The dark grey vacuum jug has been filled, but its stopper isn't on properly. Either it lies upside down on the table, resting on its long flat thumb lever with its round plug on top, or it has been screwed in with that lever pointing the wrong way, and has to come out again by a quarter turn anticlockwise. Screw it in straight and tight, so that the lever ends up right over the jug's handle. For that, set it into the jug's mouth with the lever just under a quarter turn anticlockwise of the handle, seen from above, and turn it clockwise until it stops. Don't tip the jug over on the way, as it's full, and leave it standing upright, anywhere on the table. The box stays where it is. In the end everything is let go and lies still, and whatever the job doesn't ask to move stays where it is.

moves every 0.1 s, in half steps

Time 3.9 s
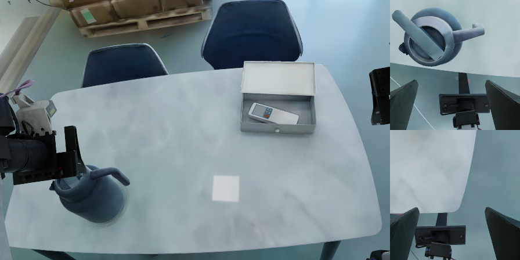C557 R583631329498588547600498508087 L405630312496589545600501508087

R490504500502498502500
R478506500503494505500 L500500500500496500500
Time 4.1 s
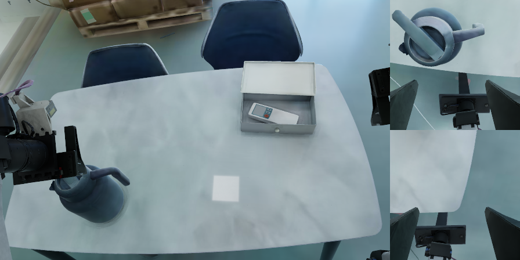C557 R583632329498589546600498508087 L405630312496589545600501508087

R451512500509488508500 L498502502502492500500
R427510498514482513500 L496502501502490500500
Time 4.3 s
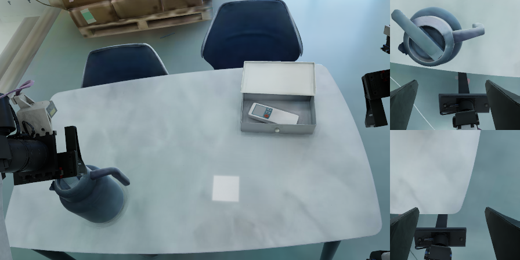C557 R580635330495588547599499512087 L405631312496589545600501508087

R394512490519474519500 L496502501504484501500
R374514487522470524500 L493498503506480501500
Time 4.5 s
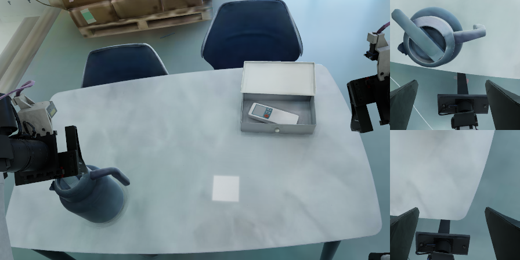C557 R574636331491586549599500517087 L405632312495589545599501510087

R355522484522466528500 L494498501506476503500
R349526483521466532500 L494494499508474503500
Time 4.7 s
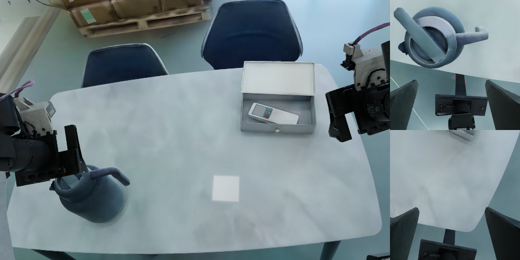C557 R560640331478581555595505530087 L404633313492589544599501516087

R345530482519466534479 L492494499510472504500
R347530478517466533479 L490494498510472504500
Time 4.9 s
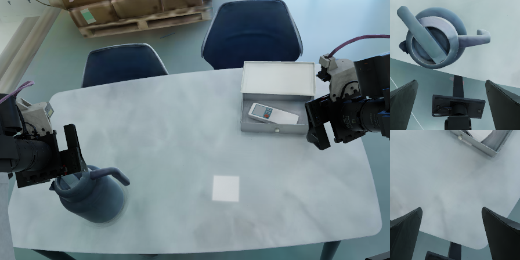C557 R547644331467575557591509541073 L403634313489589544598501522087

R348530476515466533478 L490494498510472504500
R352530477515464531490 L490496500508472503500
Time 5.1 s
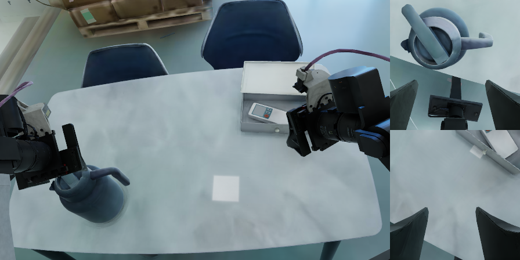C557 R534648331455568558585513551060 L402634313486589544596502528087

R354530475515464531494 L490496500510472502460
R356532476513464529500 L488496500510472504460
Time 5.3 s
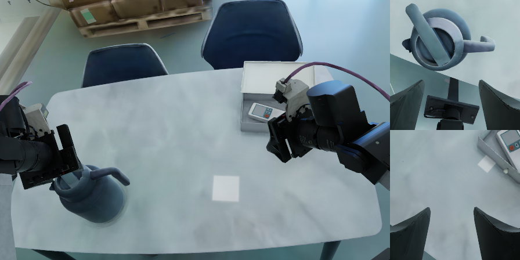C557 R522650331444560557578515561057 L401635314483588544594502534059

R354534475513462529500 L488496500510472504469
R354544477510462526500 L488496500510472504490
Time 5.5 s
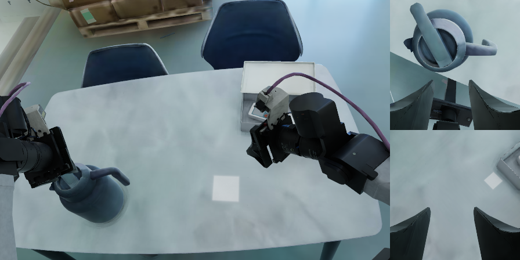C557 R509652331433551555570516570057 L400636314480588544592502539041

R356554476509460522500 L488498502510472504494
R356554474509460522500 L486498502510472504500
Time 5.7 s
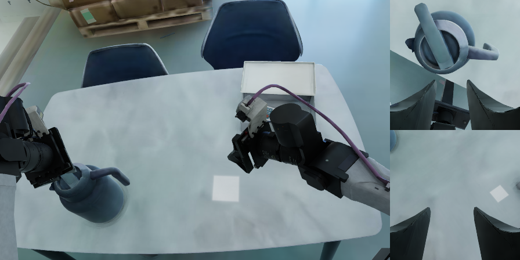C557 R497656330425543550561517577057 L400637314477587543589502545038

R356552474510458522500 L486498502510472504500
R359552472511458520500 L486498502510472504500
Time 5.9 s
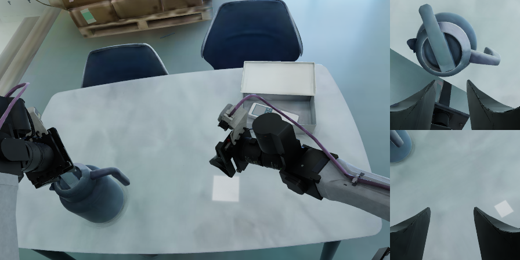C557 R484660330417534544552517584057 L398638315474587542587502550038

R359554472511456518500 L484498501510472504500
R357552472515456519500 L484498501510472504500
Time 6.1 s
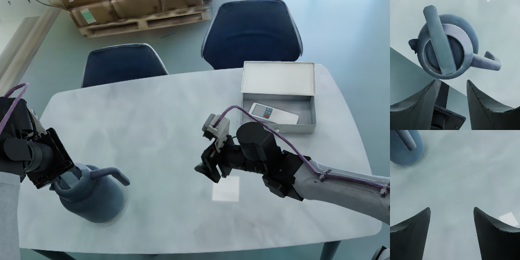C557 R473667329411529536542516589057 L397639315471586541584502555038

R352538477519454521500 L483498503510472504500
R345518482522454526500 L481498503510470504500
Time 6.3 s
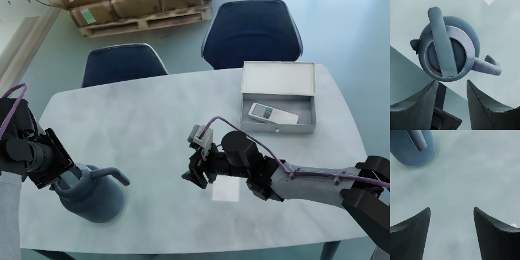C557 R465672328408525530534515593057 L397640316469586540581502558038

R348506485524454528500 L481500503509472506500
R355508482524456526500 L481502503509472506500
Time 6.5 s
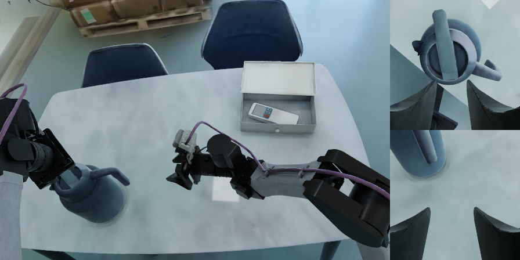C557 R450676328403515519521511597057 L395640316466585539577501564038

R376508479521460522500 L481502503507474505500
R392502480519466519500 L483498503508478503500
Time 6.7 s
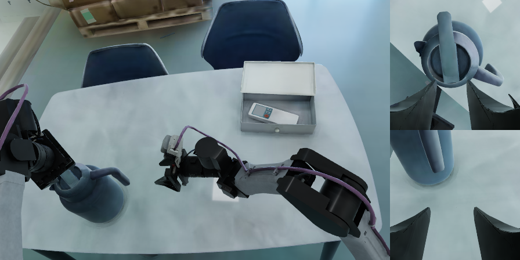C557 R441679327401510511512508599057 L394641316463585538573501568038

R420490482515472517500 L487496504508482503500
R438482485514478514500 L489498502506486503500
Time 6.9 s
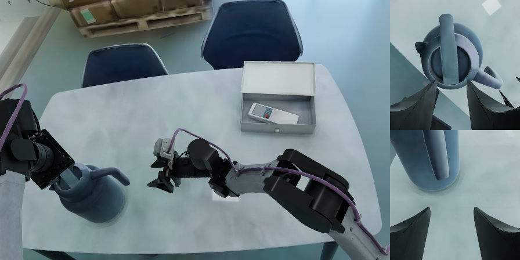C557 R436681327401508506507506600057 L394641317462584538572501570038

R460478485510484512500 L490498500504488503500
R472476487509490510500 L492496501504492503500
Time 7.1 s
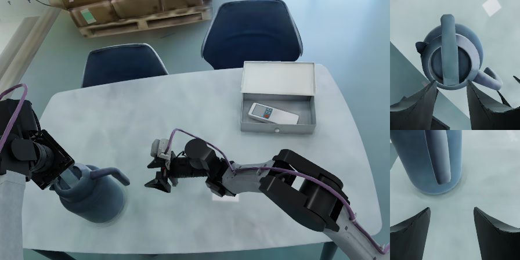C557 R433681327400506503503505600057 L394641317461584538570500571038

R480478488507492507500 L492496501504494503500
R481478491507492507500 L494496501504494503500
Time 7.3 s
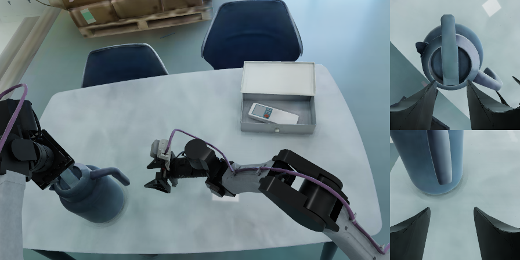C557 R433681326400506503503505600057 L394641317461584538570500571038

R481478491507494507500 L494496501504494503500
R481478493505494507500 L496496501504496503500
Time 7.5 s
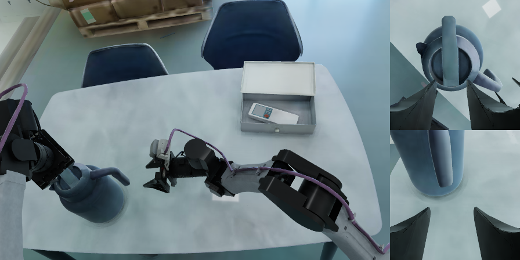C557 R433680326400505502502504600057 L393641317460584538569500572038

R487484492505496505500 L496496499
R493492495 L498496498
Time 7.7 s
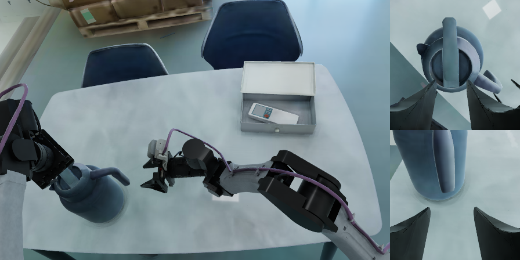C557 R431678326400503501501502600057 L393641317460583538569500573038

R496498497 L500496498
L500496498
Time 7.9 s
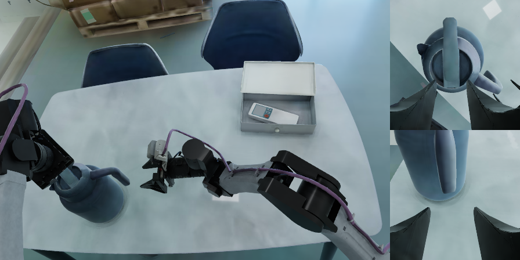C557 R431678325400503500500502600057 L393642317459583537568501573038

L500496498
L500496498
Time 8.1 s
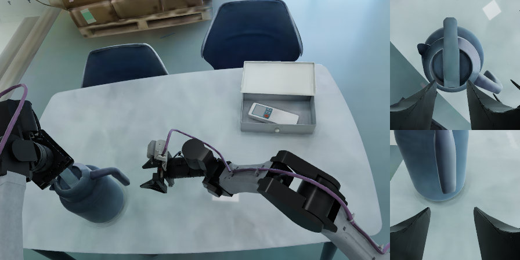C557 R431678325400503500500501600057 L393641317459583538568500573038

hold
hold
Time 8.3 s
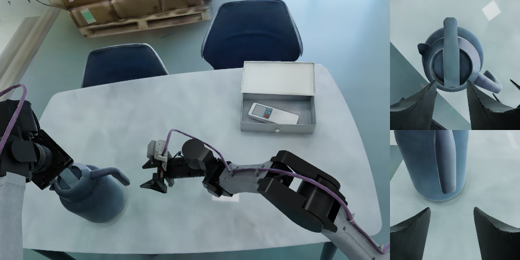C557 R431678325400503500500501600057 L393641317459583538568500573038

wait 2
R492496499500498500500 L496508501498498500500
R486494498 L491518505
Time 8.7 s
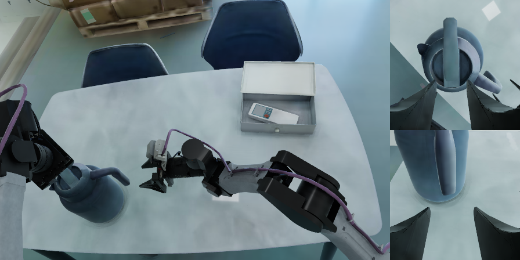C557 R430677325400502500500501600057 L393641317459583538568500573038

R471492493498496500500 L489528504
R461494489496494497500 L486534502498496500500
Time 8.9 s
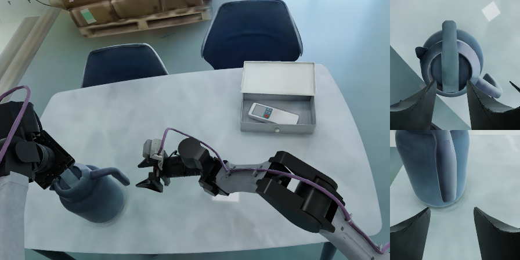C557 R427676325400501499499501600057 L392644318459583538568500573038

R457498491496494497500 L488530500
R461500491 L492524499
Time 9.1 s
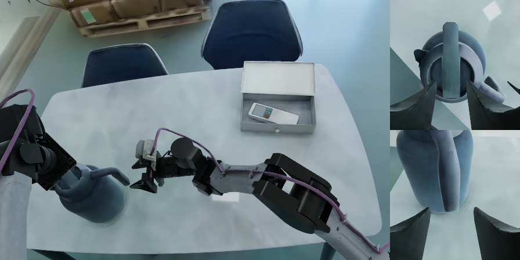C557 R423675324400501497497501600057 L391647318459583537567500574038

R472502495 L494514497
R476506498 L496514497
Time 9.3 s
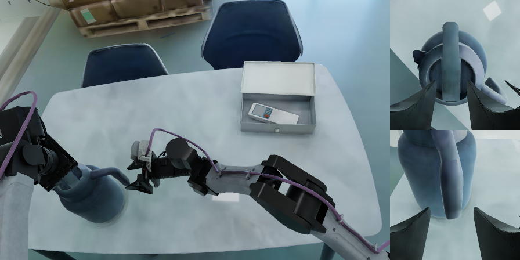C557 R421675324400501496496501600057 L391648318459583537567500574038

R479506503 L496512499
R481508503 L496514499
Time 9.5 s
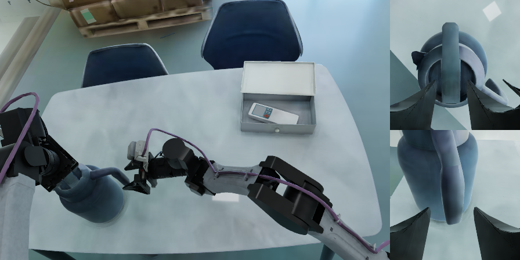C557 R419675323400501495495500600057 L391649318458583537567500574038

R484508501 L496512499
R488508502 L496510497
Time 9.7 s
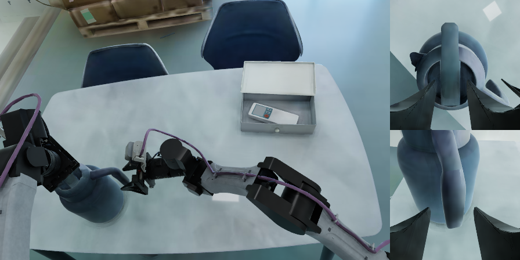C557 R418675323400501494494501600057 L391650318459583537567500574038

R487508504 L496510499
R485508506 L496510499
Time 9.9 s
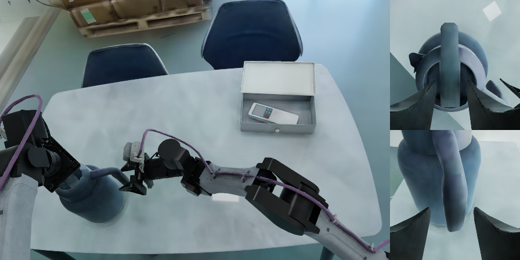C557 R416675323400501494494500600057 L391651319458583537567500574038

R489510506 L496508499
R495510505 L496504497
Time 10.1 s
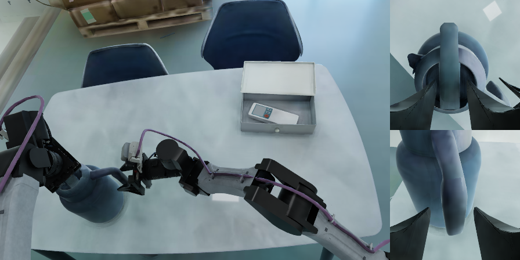C557 R415675323400501494494500600057 L391652319459583537567500574038

R499510506 L496500497
R501508508 L496500497
R501508508 L496500497
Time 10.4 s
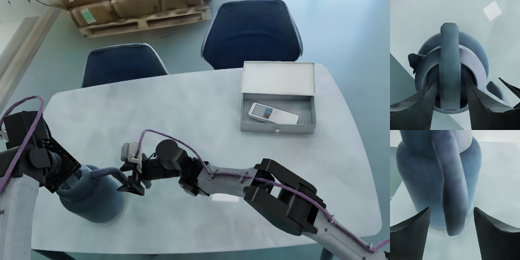C557 R415675322400501494494501600057 L391652319458583537567500574038

R501510508
R501508506
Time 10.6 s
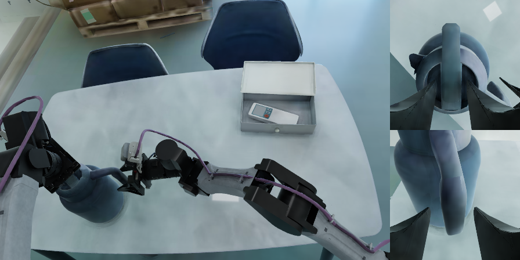C557 R415675323400502495495501600057 L390652318458583537567500575038

R501504504
hold
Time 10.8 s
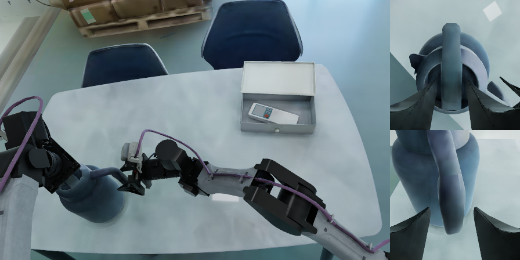C557 R415676323400502496496501600057 L390652318458583537567500575038

hold
hold
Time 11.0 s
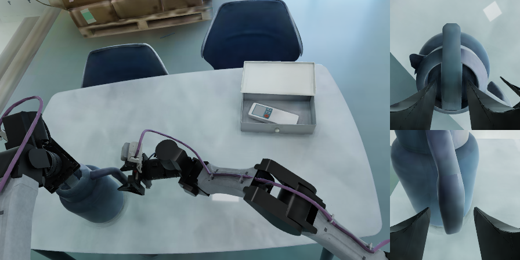C557 R415676323400502496496501600057 L390652318458583537567500575038

hold
R500500500500498500460 L500500502500502500462
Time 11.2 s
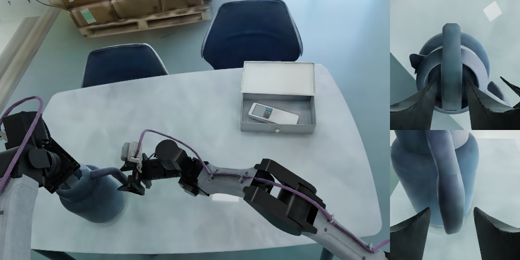C557 R415676323400502496496502600048 L390652318458583537567500575031

R500500500500498500460 L502500502500502500462
R500498500500498500461 L502500500500500500476
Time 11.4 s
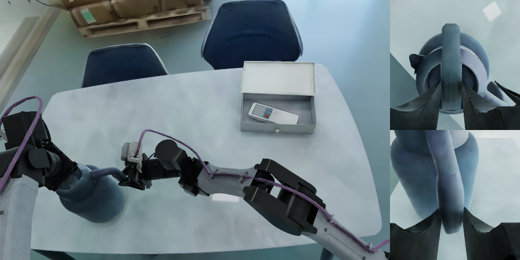C557 R415676323400503496496502600027 L390652318458583537567500574025

R500500500500500500475 L502500500500500500476
R500498500500500500475 L502500500500500500476
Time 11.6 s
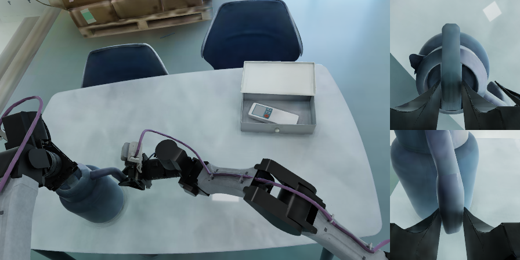C557 R415676323400503496496502600027 L390652318458583537567500574025

R500500500500500500475
R500498500
hold
R503498494500506500490 L502500500500498500490
R506500489500514500490 L502500500500494500490
R512500476500530500490 L502500498500488500490
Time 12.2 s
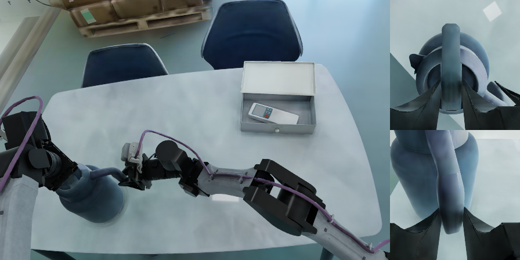C557 R415676323400502498498501600027 L390652318458583537567500575025

R517500462498544500490 L504500499500482500490
R518502454498552498490 L504500499500478500490
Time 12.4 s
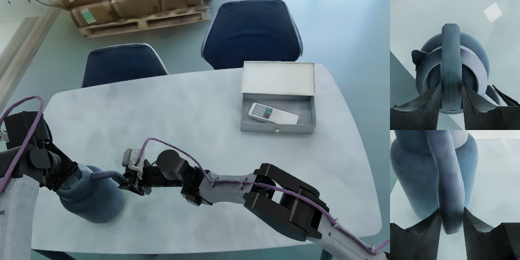C557 R416676320400501508508501600027 L391652318457583536564501577025

R518502454499556496490 L506500499500474500490
R518502456499558496490 L508500503500474500490
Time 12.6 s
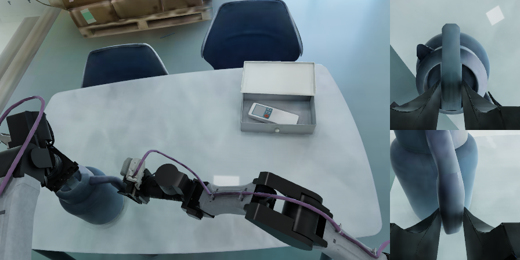C557 R416676316402501521521501598027 L390652317454582533559502580025

R519500457499560496490 L511500506500474498490
R519500459498560498490 L515500509501476496490
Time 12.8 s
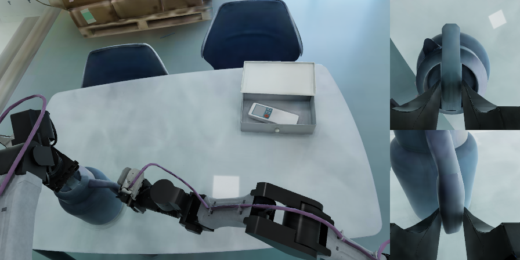C557 R416676313406502535535501594027 L390652317451582530554502584025

R520498463500556498490 L516498511503478496490
R521498473501542496490 L516498511503484494490
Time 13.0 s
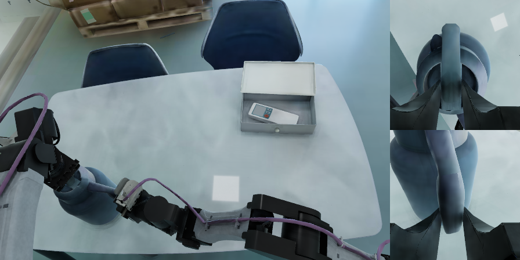C557 R416676310412502547547501588027 L390652316449582527550503587025

R520498479501536496490 L516500513503486494490
R517498485501532496490 L516500511503488494490
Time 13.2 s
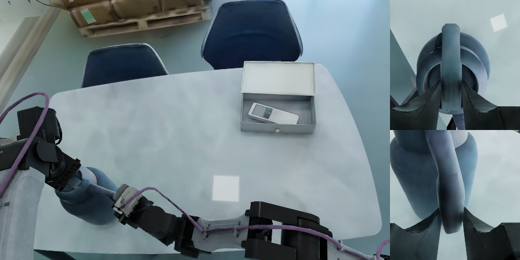C557 R416676308416502554554501584027 L391652316449582525547502588025

R513496482501530496490 L512500510503488496490
R511498484502528498490 L511498510501490496490
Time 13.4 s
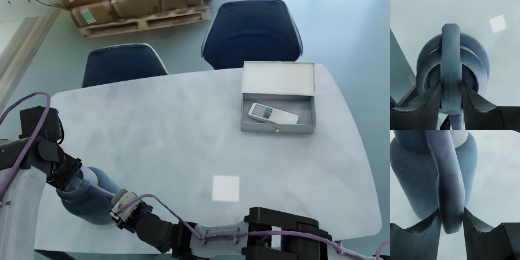C557 R417676306420503559559500581027 L392652316449582524545502589025

R508498489502520498490 L509498510500492498490
R506498491502520498490 L508498513500492498490
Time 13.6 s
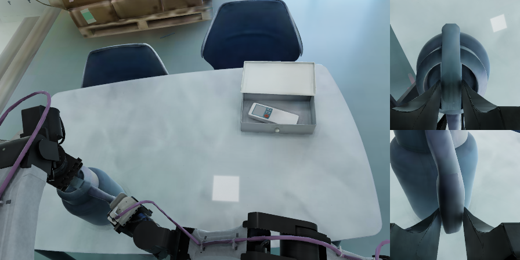C557 R417676305422503562562500578027 L392652316449583523544502590025

R504496490502522498490 L506498513502490498490
R505496493502520498490 L506498513502492498490
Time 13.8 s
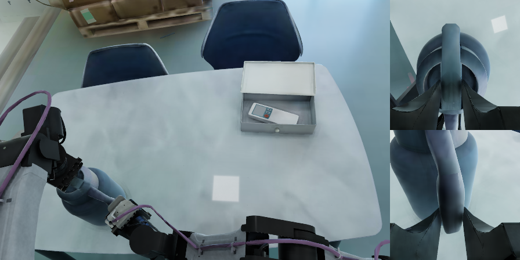C557 R416676304425503566566500575027 L392652316448583522541502591025

R507496497504514499490 L506498513502494498490
R508498501504510499490 L506498515
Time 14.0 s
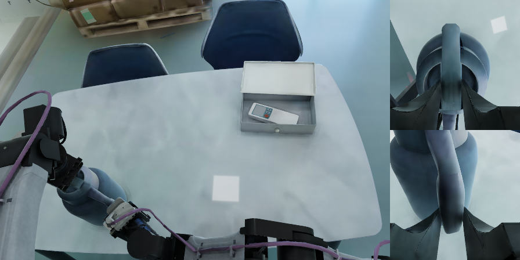C557 R416676304426503568568500574027 L393652316448583522540502591025

R508498501504508499490 L506498515
R508498501504506499490 L504498515
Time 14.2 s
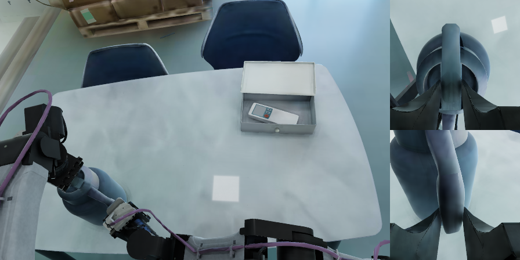C557 R417676304427503568568500573027 L393652316448583521540502592025

R506498501504506499490 L504498513
R506498501 L502498511
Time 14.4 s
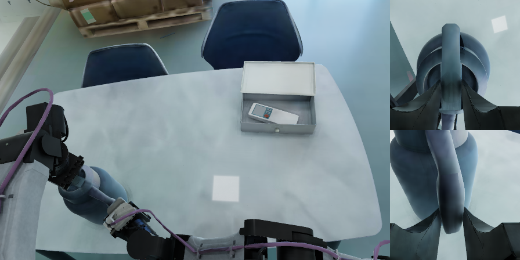C557 R417676304428503569569500572027 L393652317448583521540502592025

R504498499 L501498508
L499498506
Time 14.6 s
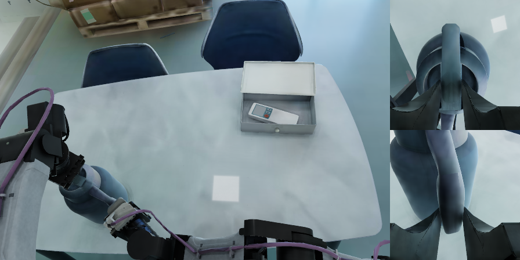C557 R417676304429502570570500571027 L394652317448583521540502592025

L497498504
L496498501
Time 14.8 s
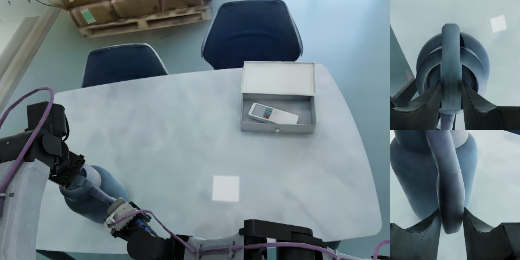C557 R417676304429502570570500571027 L394652317449583521540501592025

L496498501
L496498501
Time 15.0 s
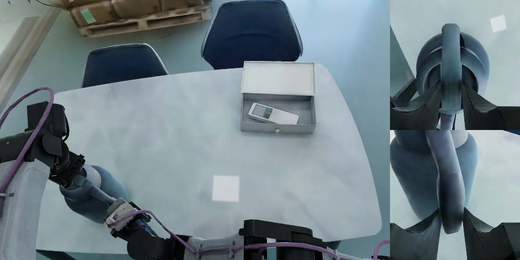C557 R417676304429502570570500571027 L394652317449583521540501592025

L496498501
hold
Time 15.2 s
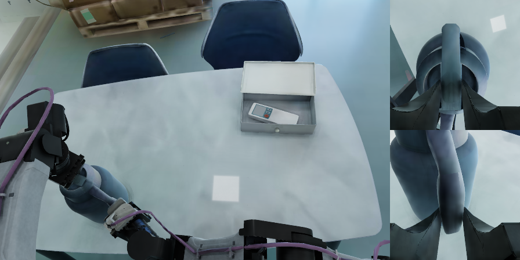C557 R417676304429502570570500571027 L394652317449583521540501592025

hold
L498498500500492502490
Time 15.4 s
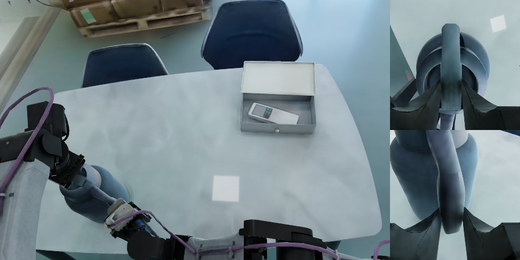C557 R417676304429502571571499571027 L394652317449583521540501592025

L498498500500484502490
L496490499502468502490
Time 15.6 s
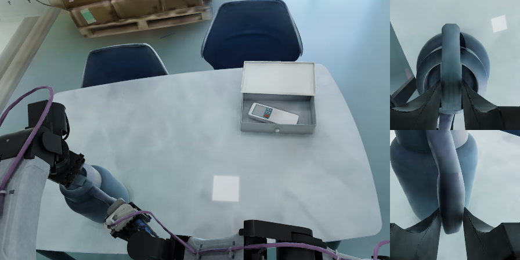C557 R417676304429502571571499571027 L394652317448584518536502593025

L494484497502456502490
L494476497503450505490
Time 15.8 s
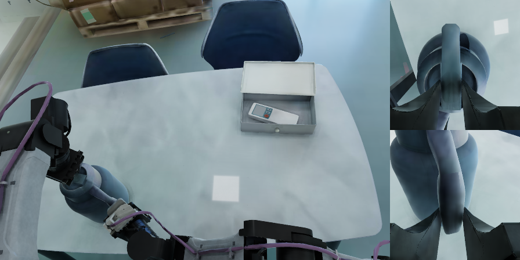C557 R418676304429502571571499571027 L394651317447584511526503597025

L494470497505448505490
L494474499507466505490
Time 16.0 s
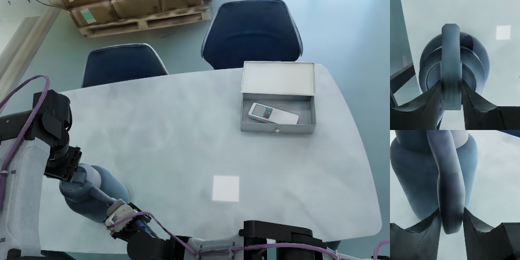C557 R418676304429502571571498571027 L394649317446584504514504599025

L496478501507482505490
L496486501505510505490
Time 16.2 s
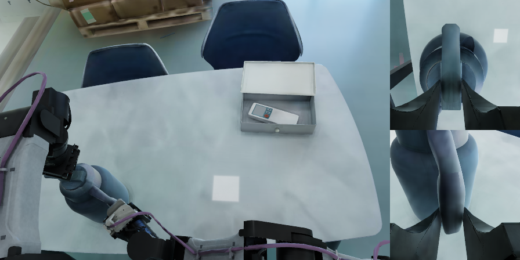C557 R418676304429501571571498571027 L393648317445584503511503599025

L497490504503528505490
L498492502503544505490
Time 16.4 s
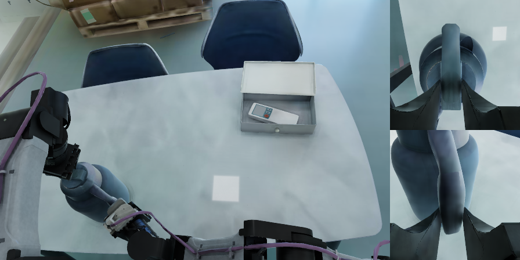C557 R418675305430501571571499570027 L394648318446584507515502599025

L497492495501552504490
R499502496498496498490 L497494491497554504490
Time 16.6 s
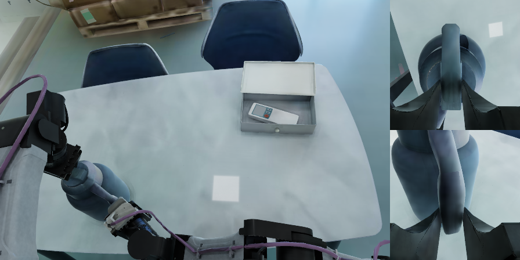C557 R418675305430501572572499570027 L394647319447583518531499595025

R499502494498494498490 L498496488495554503490
R505502505498480500490 L500502488495548503490
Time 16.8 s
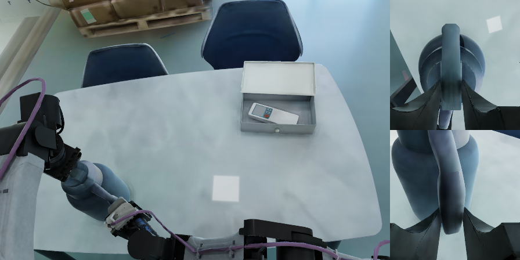C557 R418675305430501571571499570027 L394647319450583525542499591025

R512502514498466500490 L502504486493542503490
R514502523498452498490 L502508486493536503490
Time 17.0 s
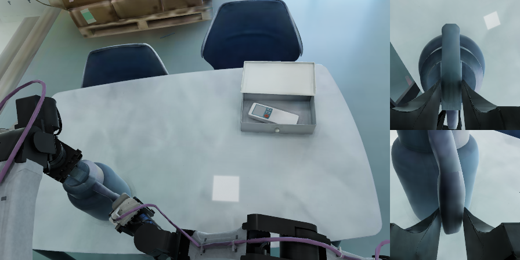C557 R420675308425501566566499575027 L395646320453583531551498586025

R512502524498448498490 L501514484493530503490
R506502513498456500490 L499516480491522503490
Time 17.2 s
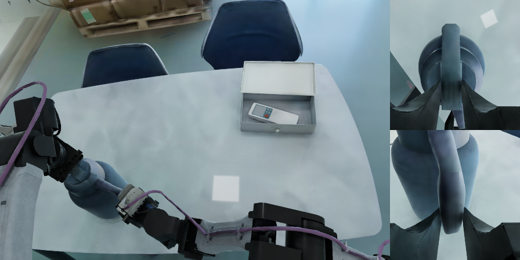C557 R421676311419502558558498581027 L396647321455582535557497582025

R503502509498460500490 L498516475489518502490
R501502504496462499490 L498516475491516503490
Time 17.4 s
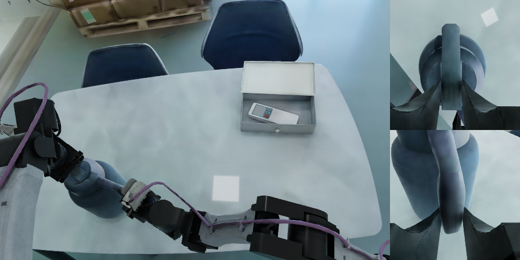C557 R421676313415502552552498585027 L396647321455582536559498580025

R504500503496464499490 L500514474491516503490
R504500503496464499490 L502512474492514501490
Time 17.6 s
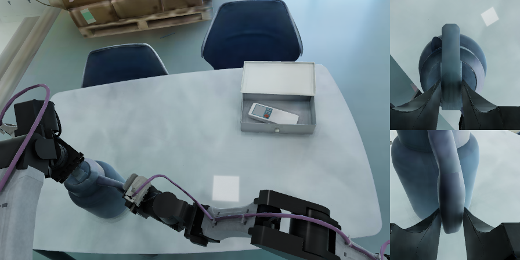C557 R422676314412502548547498588027 L396648321456582536561498579025

R502500498496470499490 L502512474492512501490
R504500501496472501490 L502512474494512501490
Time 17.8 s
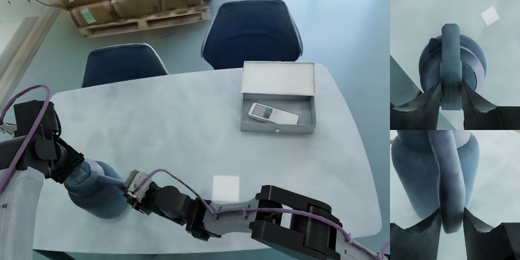C557 R422676315409502542542499591027 L396648321456582537563499578025

R504498501496470501490 L504514474494514499490
R504498501496472499490 L504516474492514499490
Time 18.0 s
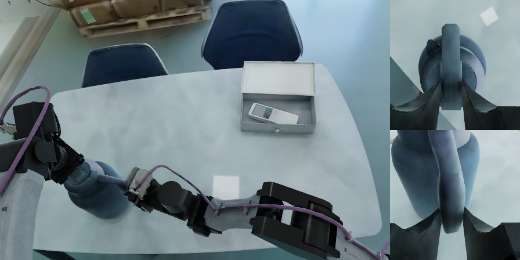C557 R422676316407502537537499593027 L396648321457581539565498576025

R505498497496478501490 L504516476492510499490
R503498494496484501490 L504516476492508499490
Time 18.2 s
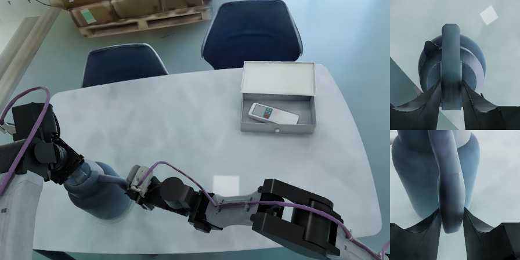C557 R422676316406502534534499594027 L396648321457581539566498575025

R503498492496488501490 L502516476492506499490
R503498492496490501490 L502516478492506499490
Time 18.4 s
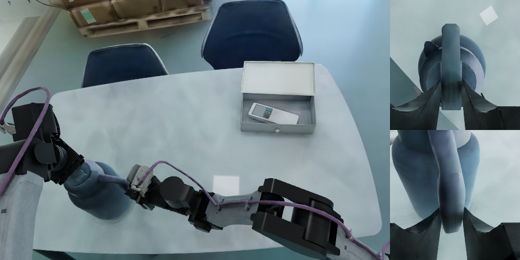C557 R422676316406502533533499594027 L396648321457582539566498575025

R503498492496490501490 L502516478492506499490
R503498492496490501490 L501512482492504499490
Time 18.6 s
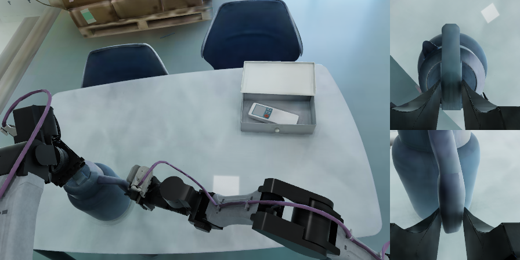C557 R422676315405502531531499595027 L396649319458582538567500574025

R503498496496492499490 L502504486
L502498490
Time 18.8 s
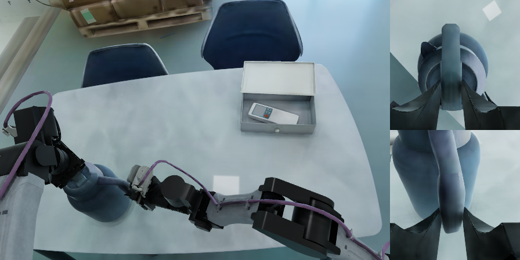C557 R422676315405502530530499595027 L396650319458583537567500574025

L501498494
L501498496
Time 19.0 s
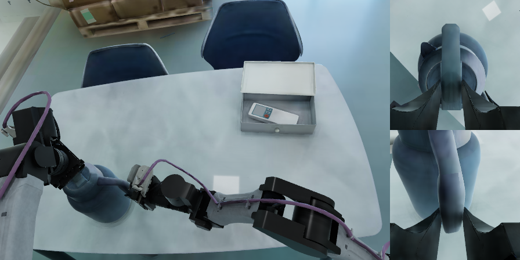C557 R422676315404503528528499596027 L396649318459583538568500574025

hold
R501498504
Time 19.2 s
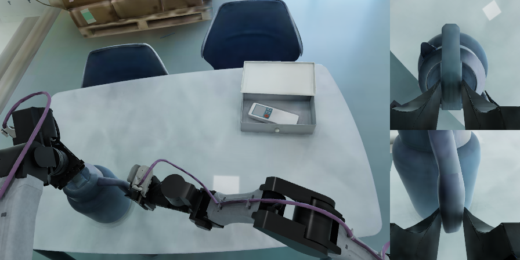C557 R422676315404503528528500596027 L396649318459583538568500574025

R501498504
R501498504
R501498504
R501498504
R503498509498496502490 L502504500500502500490
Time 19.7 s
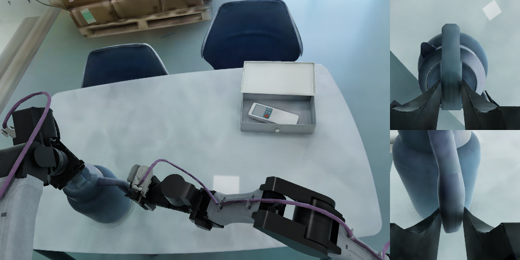C557 R422676315404503528528500596027 L396649318459583537568500574025

R502498514498490502490 L502508500500506500490
R500498522500476502490 L506510501500512500490
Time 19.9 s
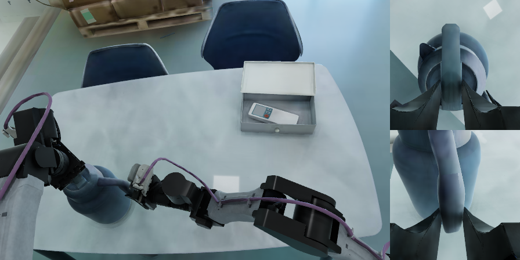C557 R422676315403503524524500597027 L396650318459583537568501573025

R499498530500464502490 L508506503500518500490
R495496540500454502490 L508504503500522500490
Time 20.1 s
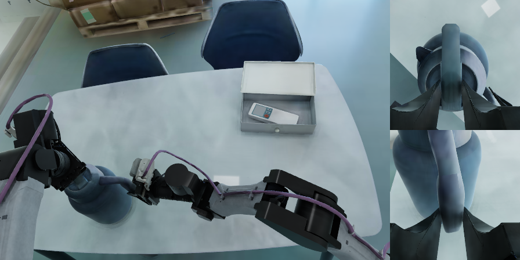C557 R423676317401505515515501599027 L397650318462584539571500570025

R489496543499448504490 L506504503500524502490
R483498542501446506490 L506510501500524502490
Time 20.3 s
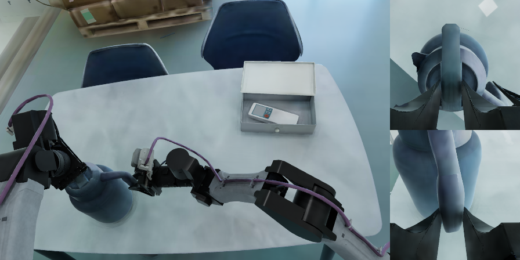C557 R423676321400505502502501600026 L398650318464583542575499566025

R482498535501450506490 L507514497498524502490
R486498524499462506490 L507514497496520501490
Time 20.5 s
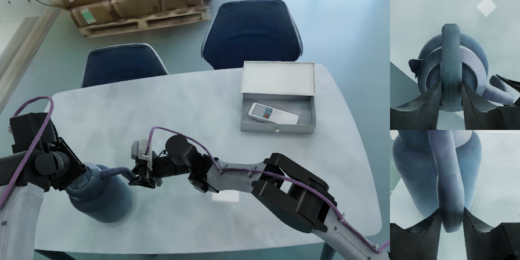C557 R422676323401505489489501599027 L398651318465583544578499563025

R486496520499468506490 L509516497494520499490
R485498520497472506490 L506516499496516499490
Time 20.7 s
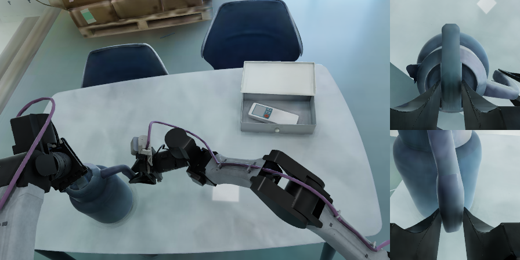C557 R422676324402505483483502599027 L398651318467583545580500560026

R485496520497472506490 L506514499496516499490
R485498520497474506490 L508514499496514499490
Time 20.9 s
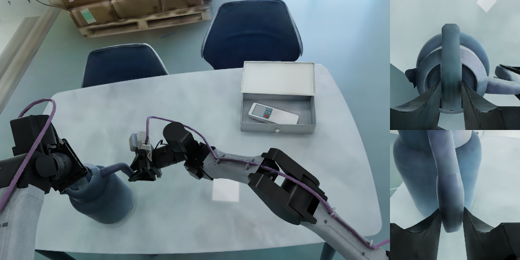C557 R421676326404504474474502597027 L399652318468583545582501557026

R487498514497482506490 L508512501498512498490
R487498516497482506490 L508510501498512498490
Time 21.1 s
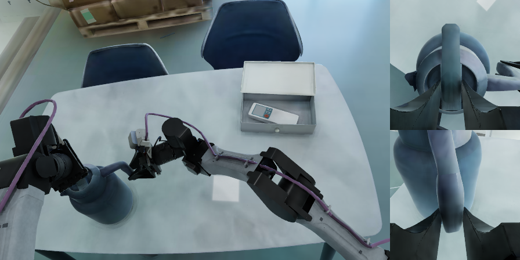C557 R421676327405504469469502595027 L399652318469583545583501555026

R487498518497482504490 L508510503498512498490
R487498516497484504490 L510510504498512498490
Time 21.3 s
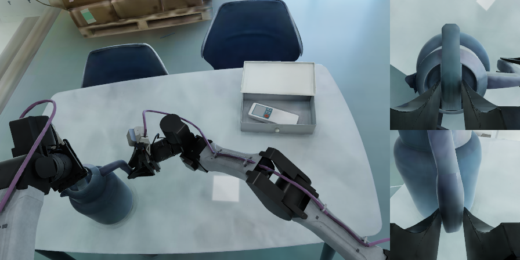C557 R420676328407503464464502593027 L399652318470583546584501554026

R490498511497492504490 L510512504498510498490
R493498507 L508512501498506498490
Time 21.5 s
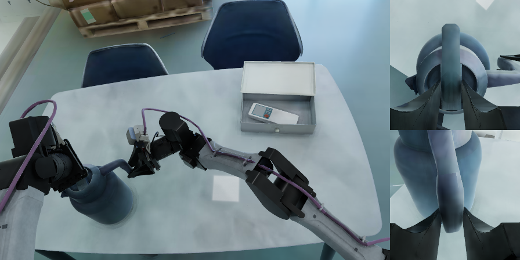C557 R420676328407503462462502593027 L399652318470583546585501553026

R493498507 L508510503498506498490
R492498509 L508512503
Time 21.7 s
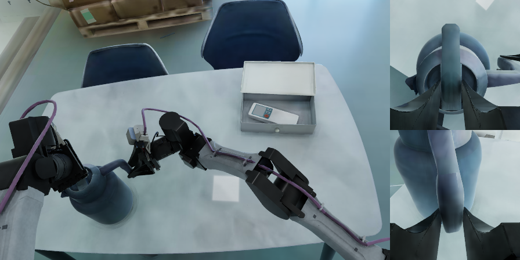C557 R420676328407503462462502593027 L399652318470583547585501552026

R492498509 L508510503
R495498507 L506510501
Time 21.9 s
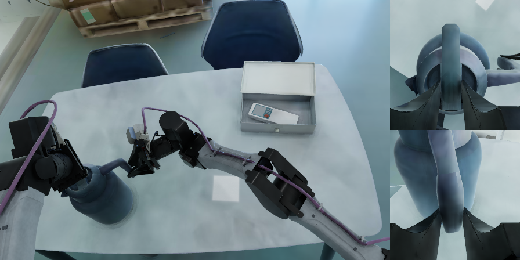C557 R420676329408503461461503592027 L399652318470583547586501552026

R495498507 L506510501
R497498508 L506510499
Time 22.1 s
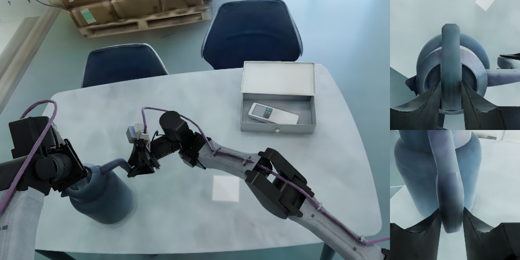C557 R420676329408502461461503592027 L399652318470583548586501551026

R497498506 L506510499
R497500506 L504510499
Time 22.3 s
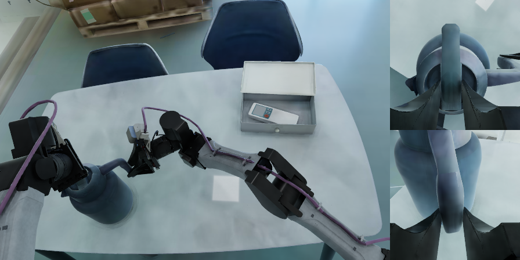C557 R420676329408502461461503592027 L399652318470583548586501551026

R497498506 L504510499
R497500504 L504510499
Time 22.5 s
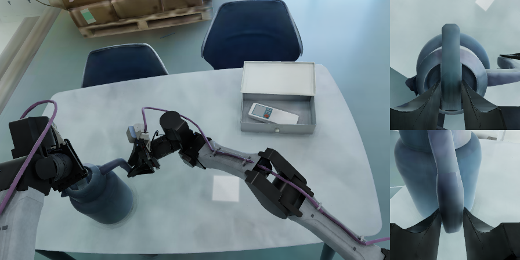C557 R420676329408502461461503592027 L399652318470583548586501551026

R497500504 L504510499
R499500504 L504510499
R499500506 L504510499
R499500504 L504510499
R497500504 L504510499
R497500504 L504510499
R499500504 L504510499
R499500504 L504510499
R499500504 L506512499497508495490
L506514499497516495490
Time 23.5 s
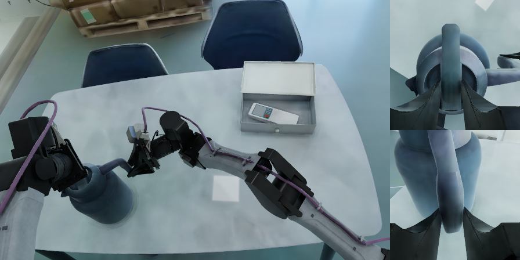C557 R420676329408502461461503592027 L399652318471583548587501550026

L508514499495532495490
L510516500493544495490
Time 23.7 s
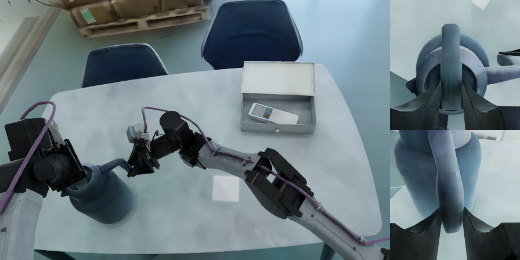C557 R420676329408501461461503592027 L399652318475583550590500544026

L510516500492552497490
L510516500494556497490
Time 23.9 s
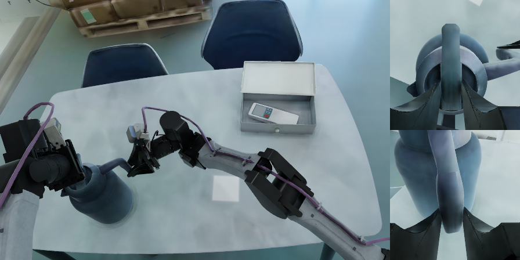C557 R420676329408501461461503592027 L399652319482583553595500533026

L511514498494558497490
L512512498496560497490
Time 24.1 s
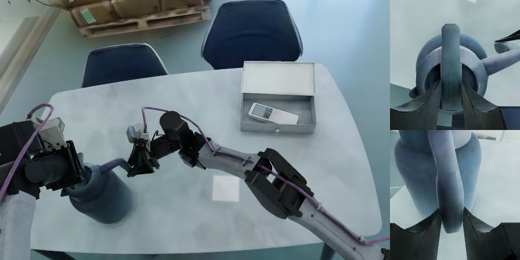C557 R419676329408501461461503592027 L399652319488583555597500523026

L512512498496560499490
L512510498496560499490
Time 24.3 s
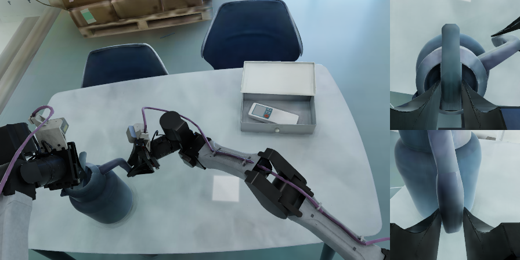C557 R419676329408501461461503592027 L400652319497582557600500505026

L511510498496560499490
L510508500494562497490
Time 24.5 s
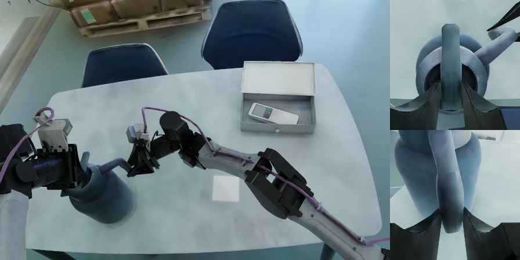C557 R419676329408501461461503592027 L400652319506582556600499491026

L510508500494562497490
L510508500496560497490
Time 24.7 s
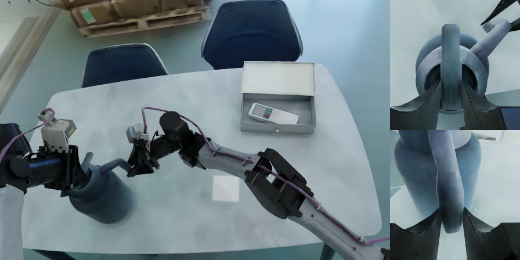C557 R419676329408501461461503592027 L401652319514583554597499476026

L508508499498560500490
L508508499498558498490
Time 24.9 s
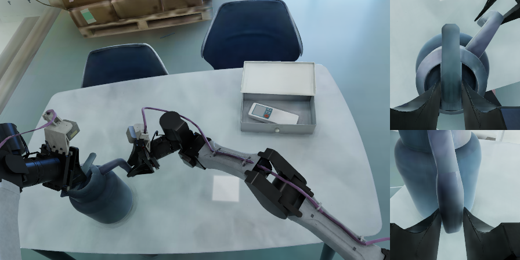C557 R419676329408501461461503592027 L401652318522583551592499462026

L508508499498558498490
L506508499498558498490
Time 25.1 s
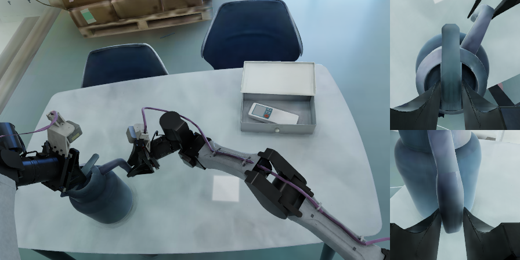C557 R419676329408501461461503592027 L401652318530583548586499449026

L506508499498556498490
L506508499498556498490
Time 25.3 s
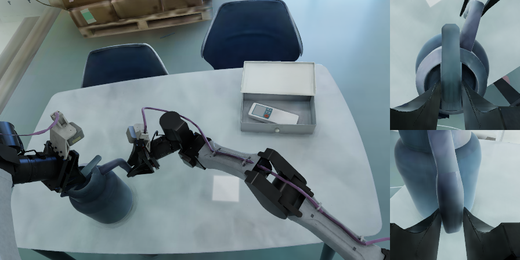C557 R419676329408501461461503592027 L402652318537583543578498437025

L506508499498556500490
L504508499498556500490
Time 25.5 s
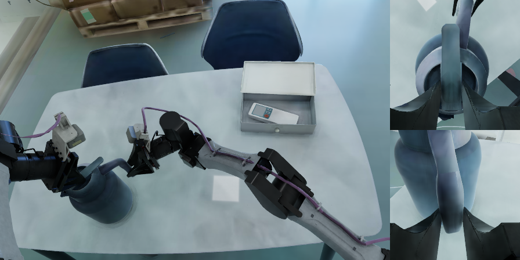C557 R419676329408501461461503592027 L402652318543583537568498427025

L502508498500548500490
L500508498500540500490
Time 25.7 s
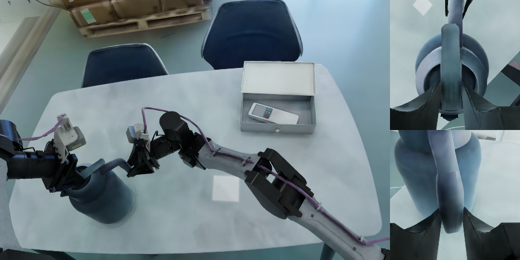C557 R419676329408501461461503592027 L402652317547582532559498419025

L500508498498526500490
L500508500498516500490
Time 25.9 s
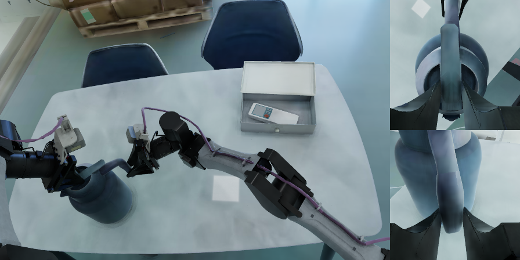C557 R419676329408501461462503592027 L402652317548582530556498417025

L500508500498512500490
L502508500498510502490
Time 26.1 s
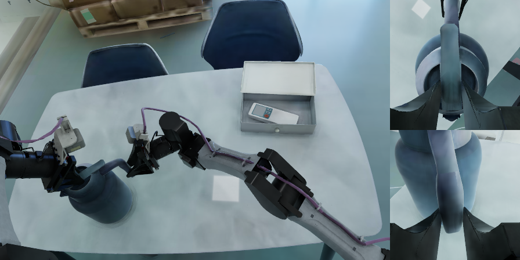C557 R419676329408502462462503592027 L402652317549582530555498417025

L502508500498510502490
L502508500496510501490
L502508500496510501490
L502508500496510501490
L502508500498510502490
L502508500498510502490
L502508500496510501490
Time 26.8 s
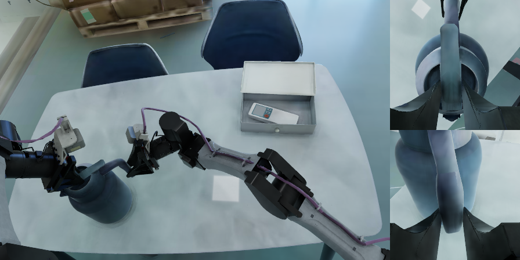C557 R419676329408502462462503592027 L402652317549582530555498416025

L502508500496508501490
L502508500498508502490
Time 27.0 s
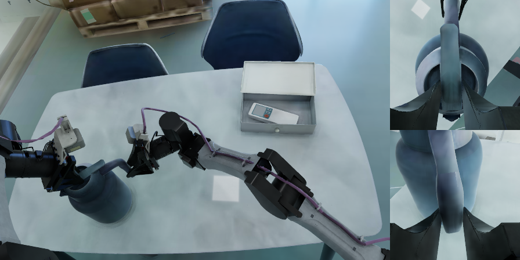C557 R419676329408502462462503592027 L402652317549582530554498416025

L502508498498506502490
L502508498498506500490
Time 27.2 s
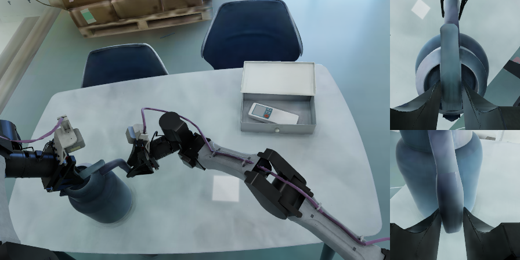C557 R419676329408502462462503592027 L402652317549582530554498416025

L502506498498506500514
L502504498498504502513
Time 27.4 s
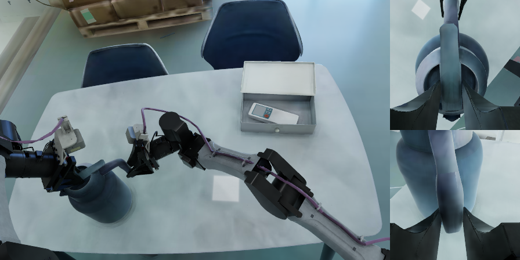C557 R419676329408502461462503592027 L402653317550582528552497415032

L502500498500500502511
L497488504504492503500
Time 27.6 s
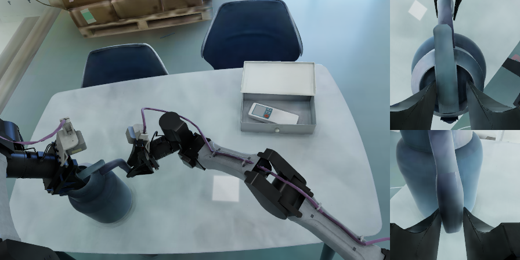C557 R419676329408502462462503592027 L403653317551582527551497414037

R500500500502498500531 L496476501506490503500
R500500500502498500531 L494464501508488503500
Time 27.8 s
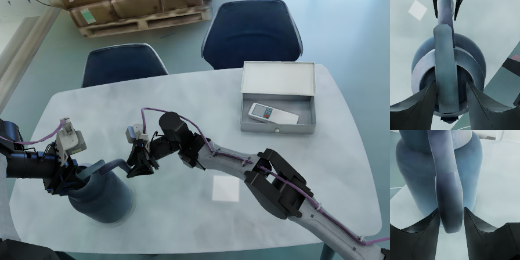C557 R419676329408502462462504592043 L403653317551582527551497414037

R502500500502498502525 L488448498513490506500
R506498499506496503500 L482432497519490509500
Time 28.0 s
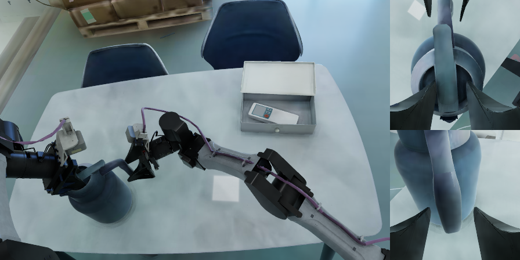C557 R419676329407502462462505593056 L403653316551582526551496414037

R523498506506496503500 L474418496530490513500
R540500513506496503500 L465412492540490517500
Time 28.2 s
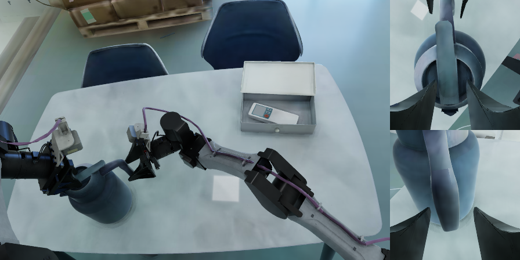C557 R419676329407501463463505593056 L402650316550582528551498414038

R563498523 L463406490548490518500
R579482525506496503500 L467400490552492519500
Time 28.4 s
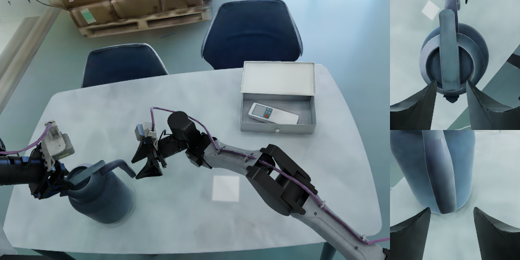C557 R425680333406502465465507593056 L398645313546581536552508415038

R570470518507494505500 L477410494546494516500
R556468507507492505500 L482422499540496513500
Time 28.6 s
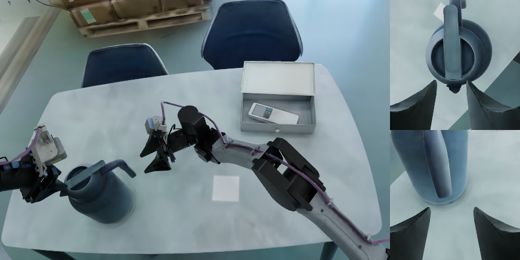C557 R431678337406502466467506594056 L396642312543580542552516416038

R532474493507490505500 L489438504531496509500
R517484485506488503500 L493446507525494508500
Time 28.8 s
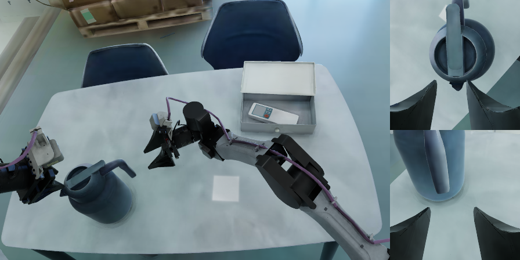C557 R434677338406501466467505594056 L396641312543579544551519416038

R507488481506488503500 L495450507521492506500
R505488481506490503500 L495450505519492505500
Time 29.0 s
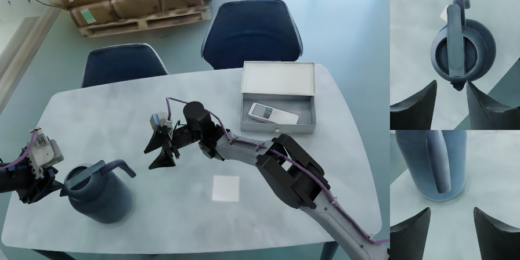C557 R434677338406501466466505594056 L396641312543579544550520416038

R503488480506490503500 L497450506519492505500
R503488482506492503500 L495450505519490505500
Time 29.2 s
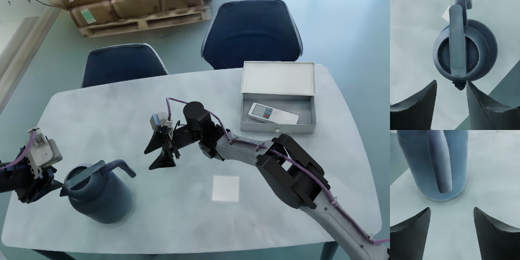C557 R434677338407501464465506593056 L395639313542578547550523417038

R502488486506494503500 L497458504515492505500
R502488490506496503500 L500474500508492499500
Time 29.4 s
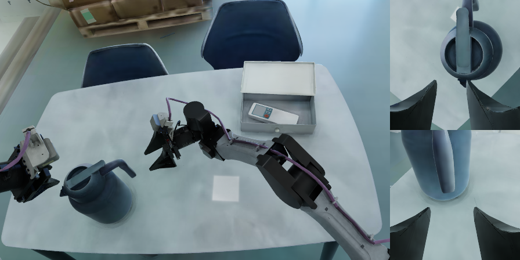C557 R434677337407501463463505593056 L395635313540576552551529419038

R499490494506496503500 L500490500502494498500
R499496496
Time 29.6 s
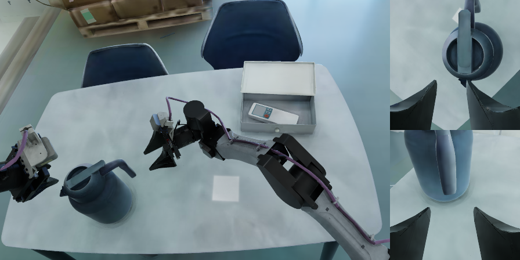C557 R435676336407501463463504593056 L395634313539575553552529420038

hold
hold
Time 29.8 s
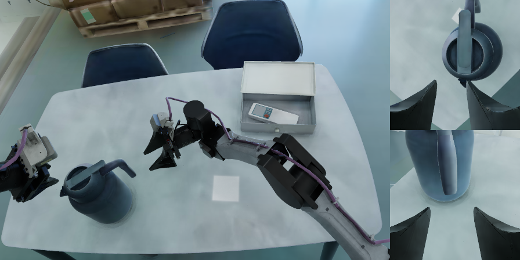C557 R435676336408501462462503592056 L395634313539575553553528420038

hold
hold
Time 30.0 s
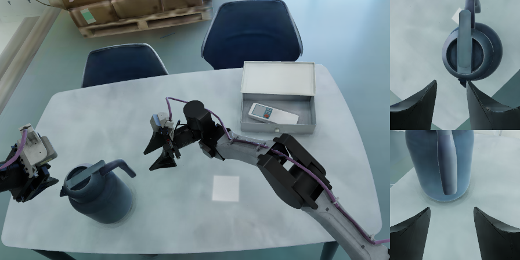C557 R435676336408501462462503592056 L395634313539575553553528420038

hold
hold
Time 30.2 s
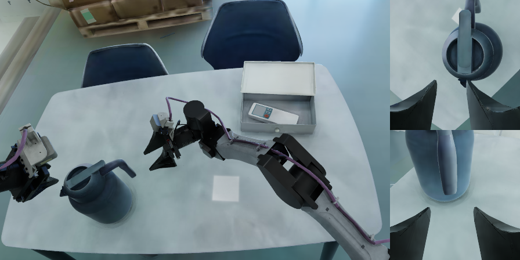C557 R435676336408501462462503592056 L395634313539575553553528420038

hold
hold
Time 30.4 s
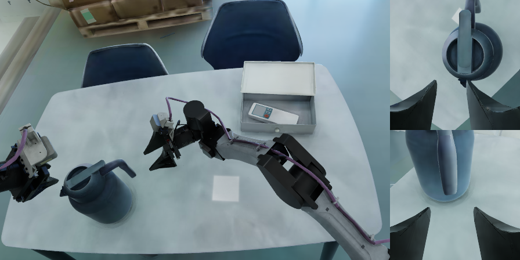C557 R435676336408501462462503592056 L395634313539575553553528420038

hold
hold
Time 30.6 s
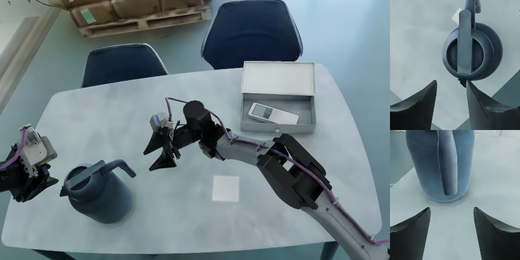C557 R435676336408501462462503592056 L395634313539575553553528420038

hold
hold
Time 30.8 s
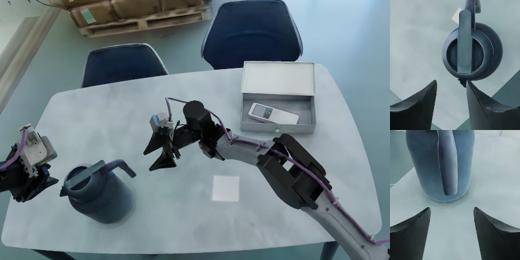C557 R435676336408501462462503592056 L395634313539575553553528420038

hold
hold
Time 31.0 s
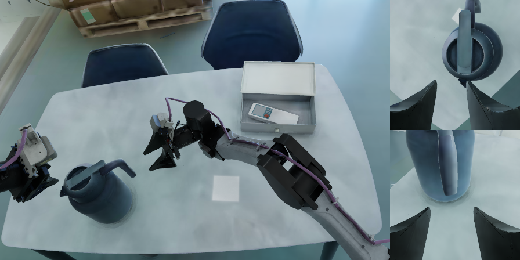C557 R435676336408501462462503592056 L395634313539575553553528420038

done
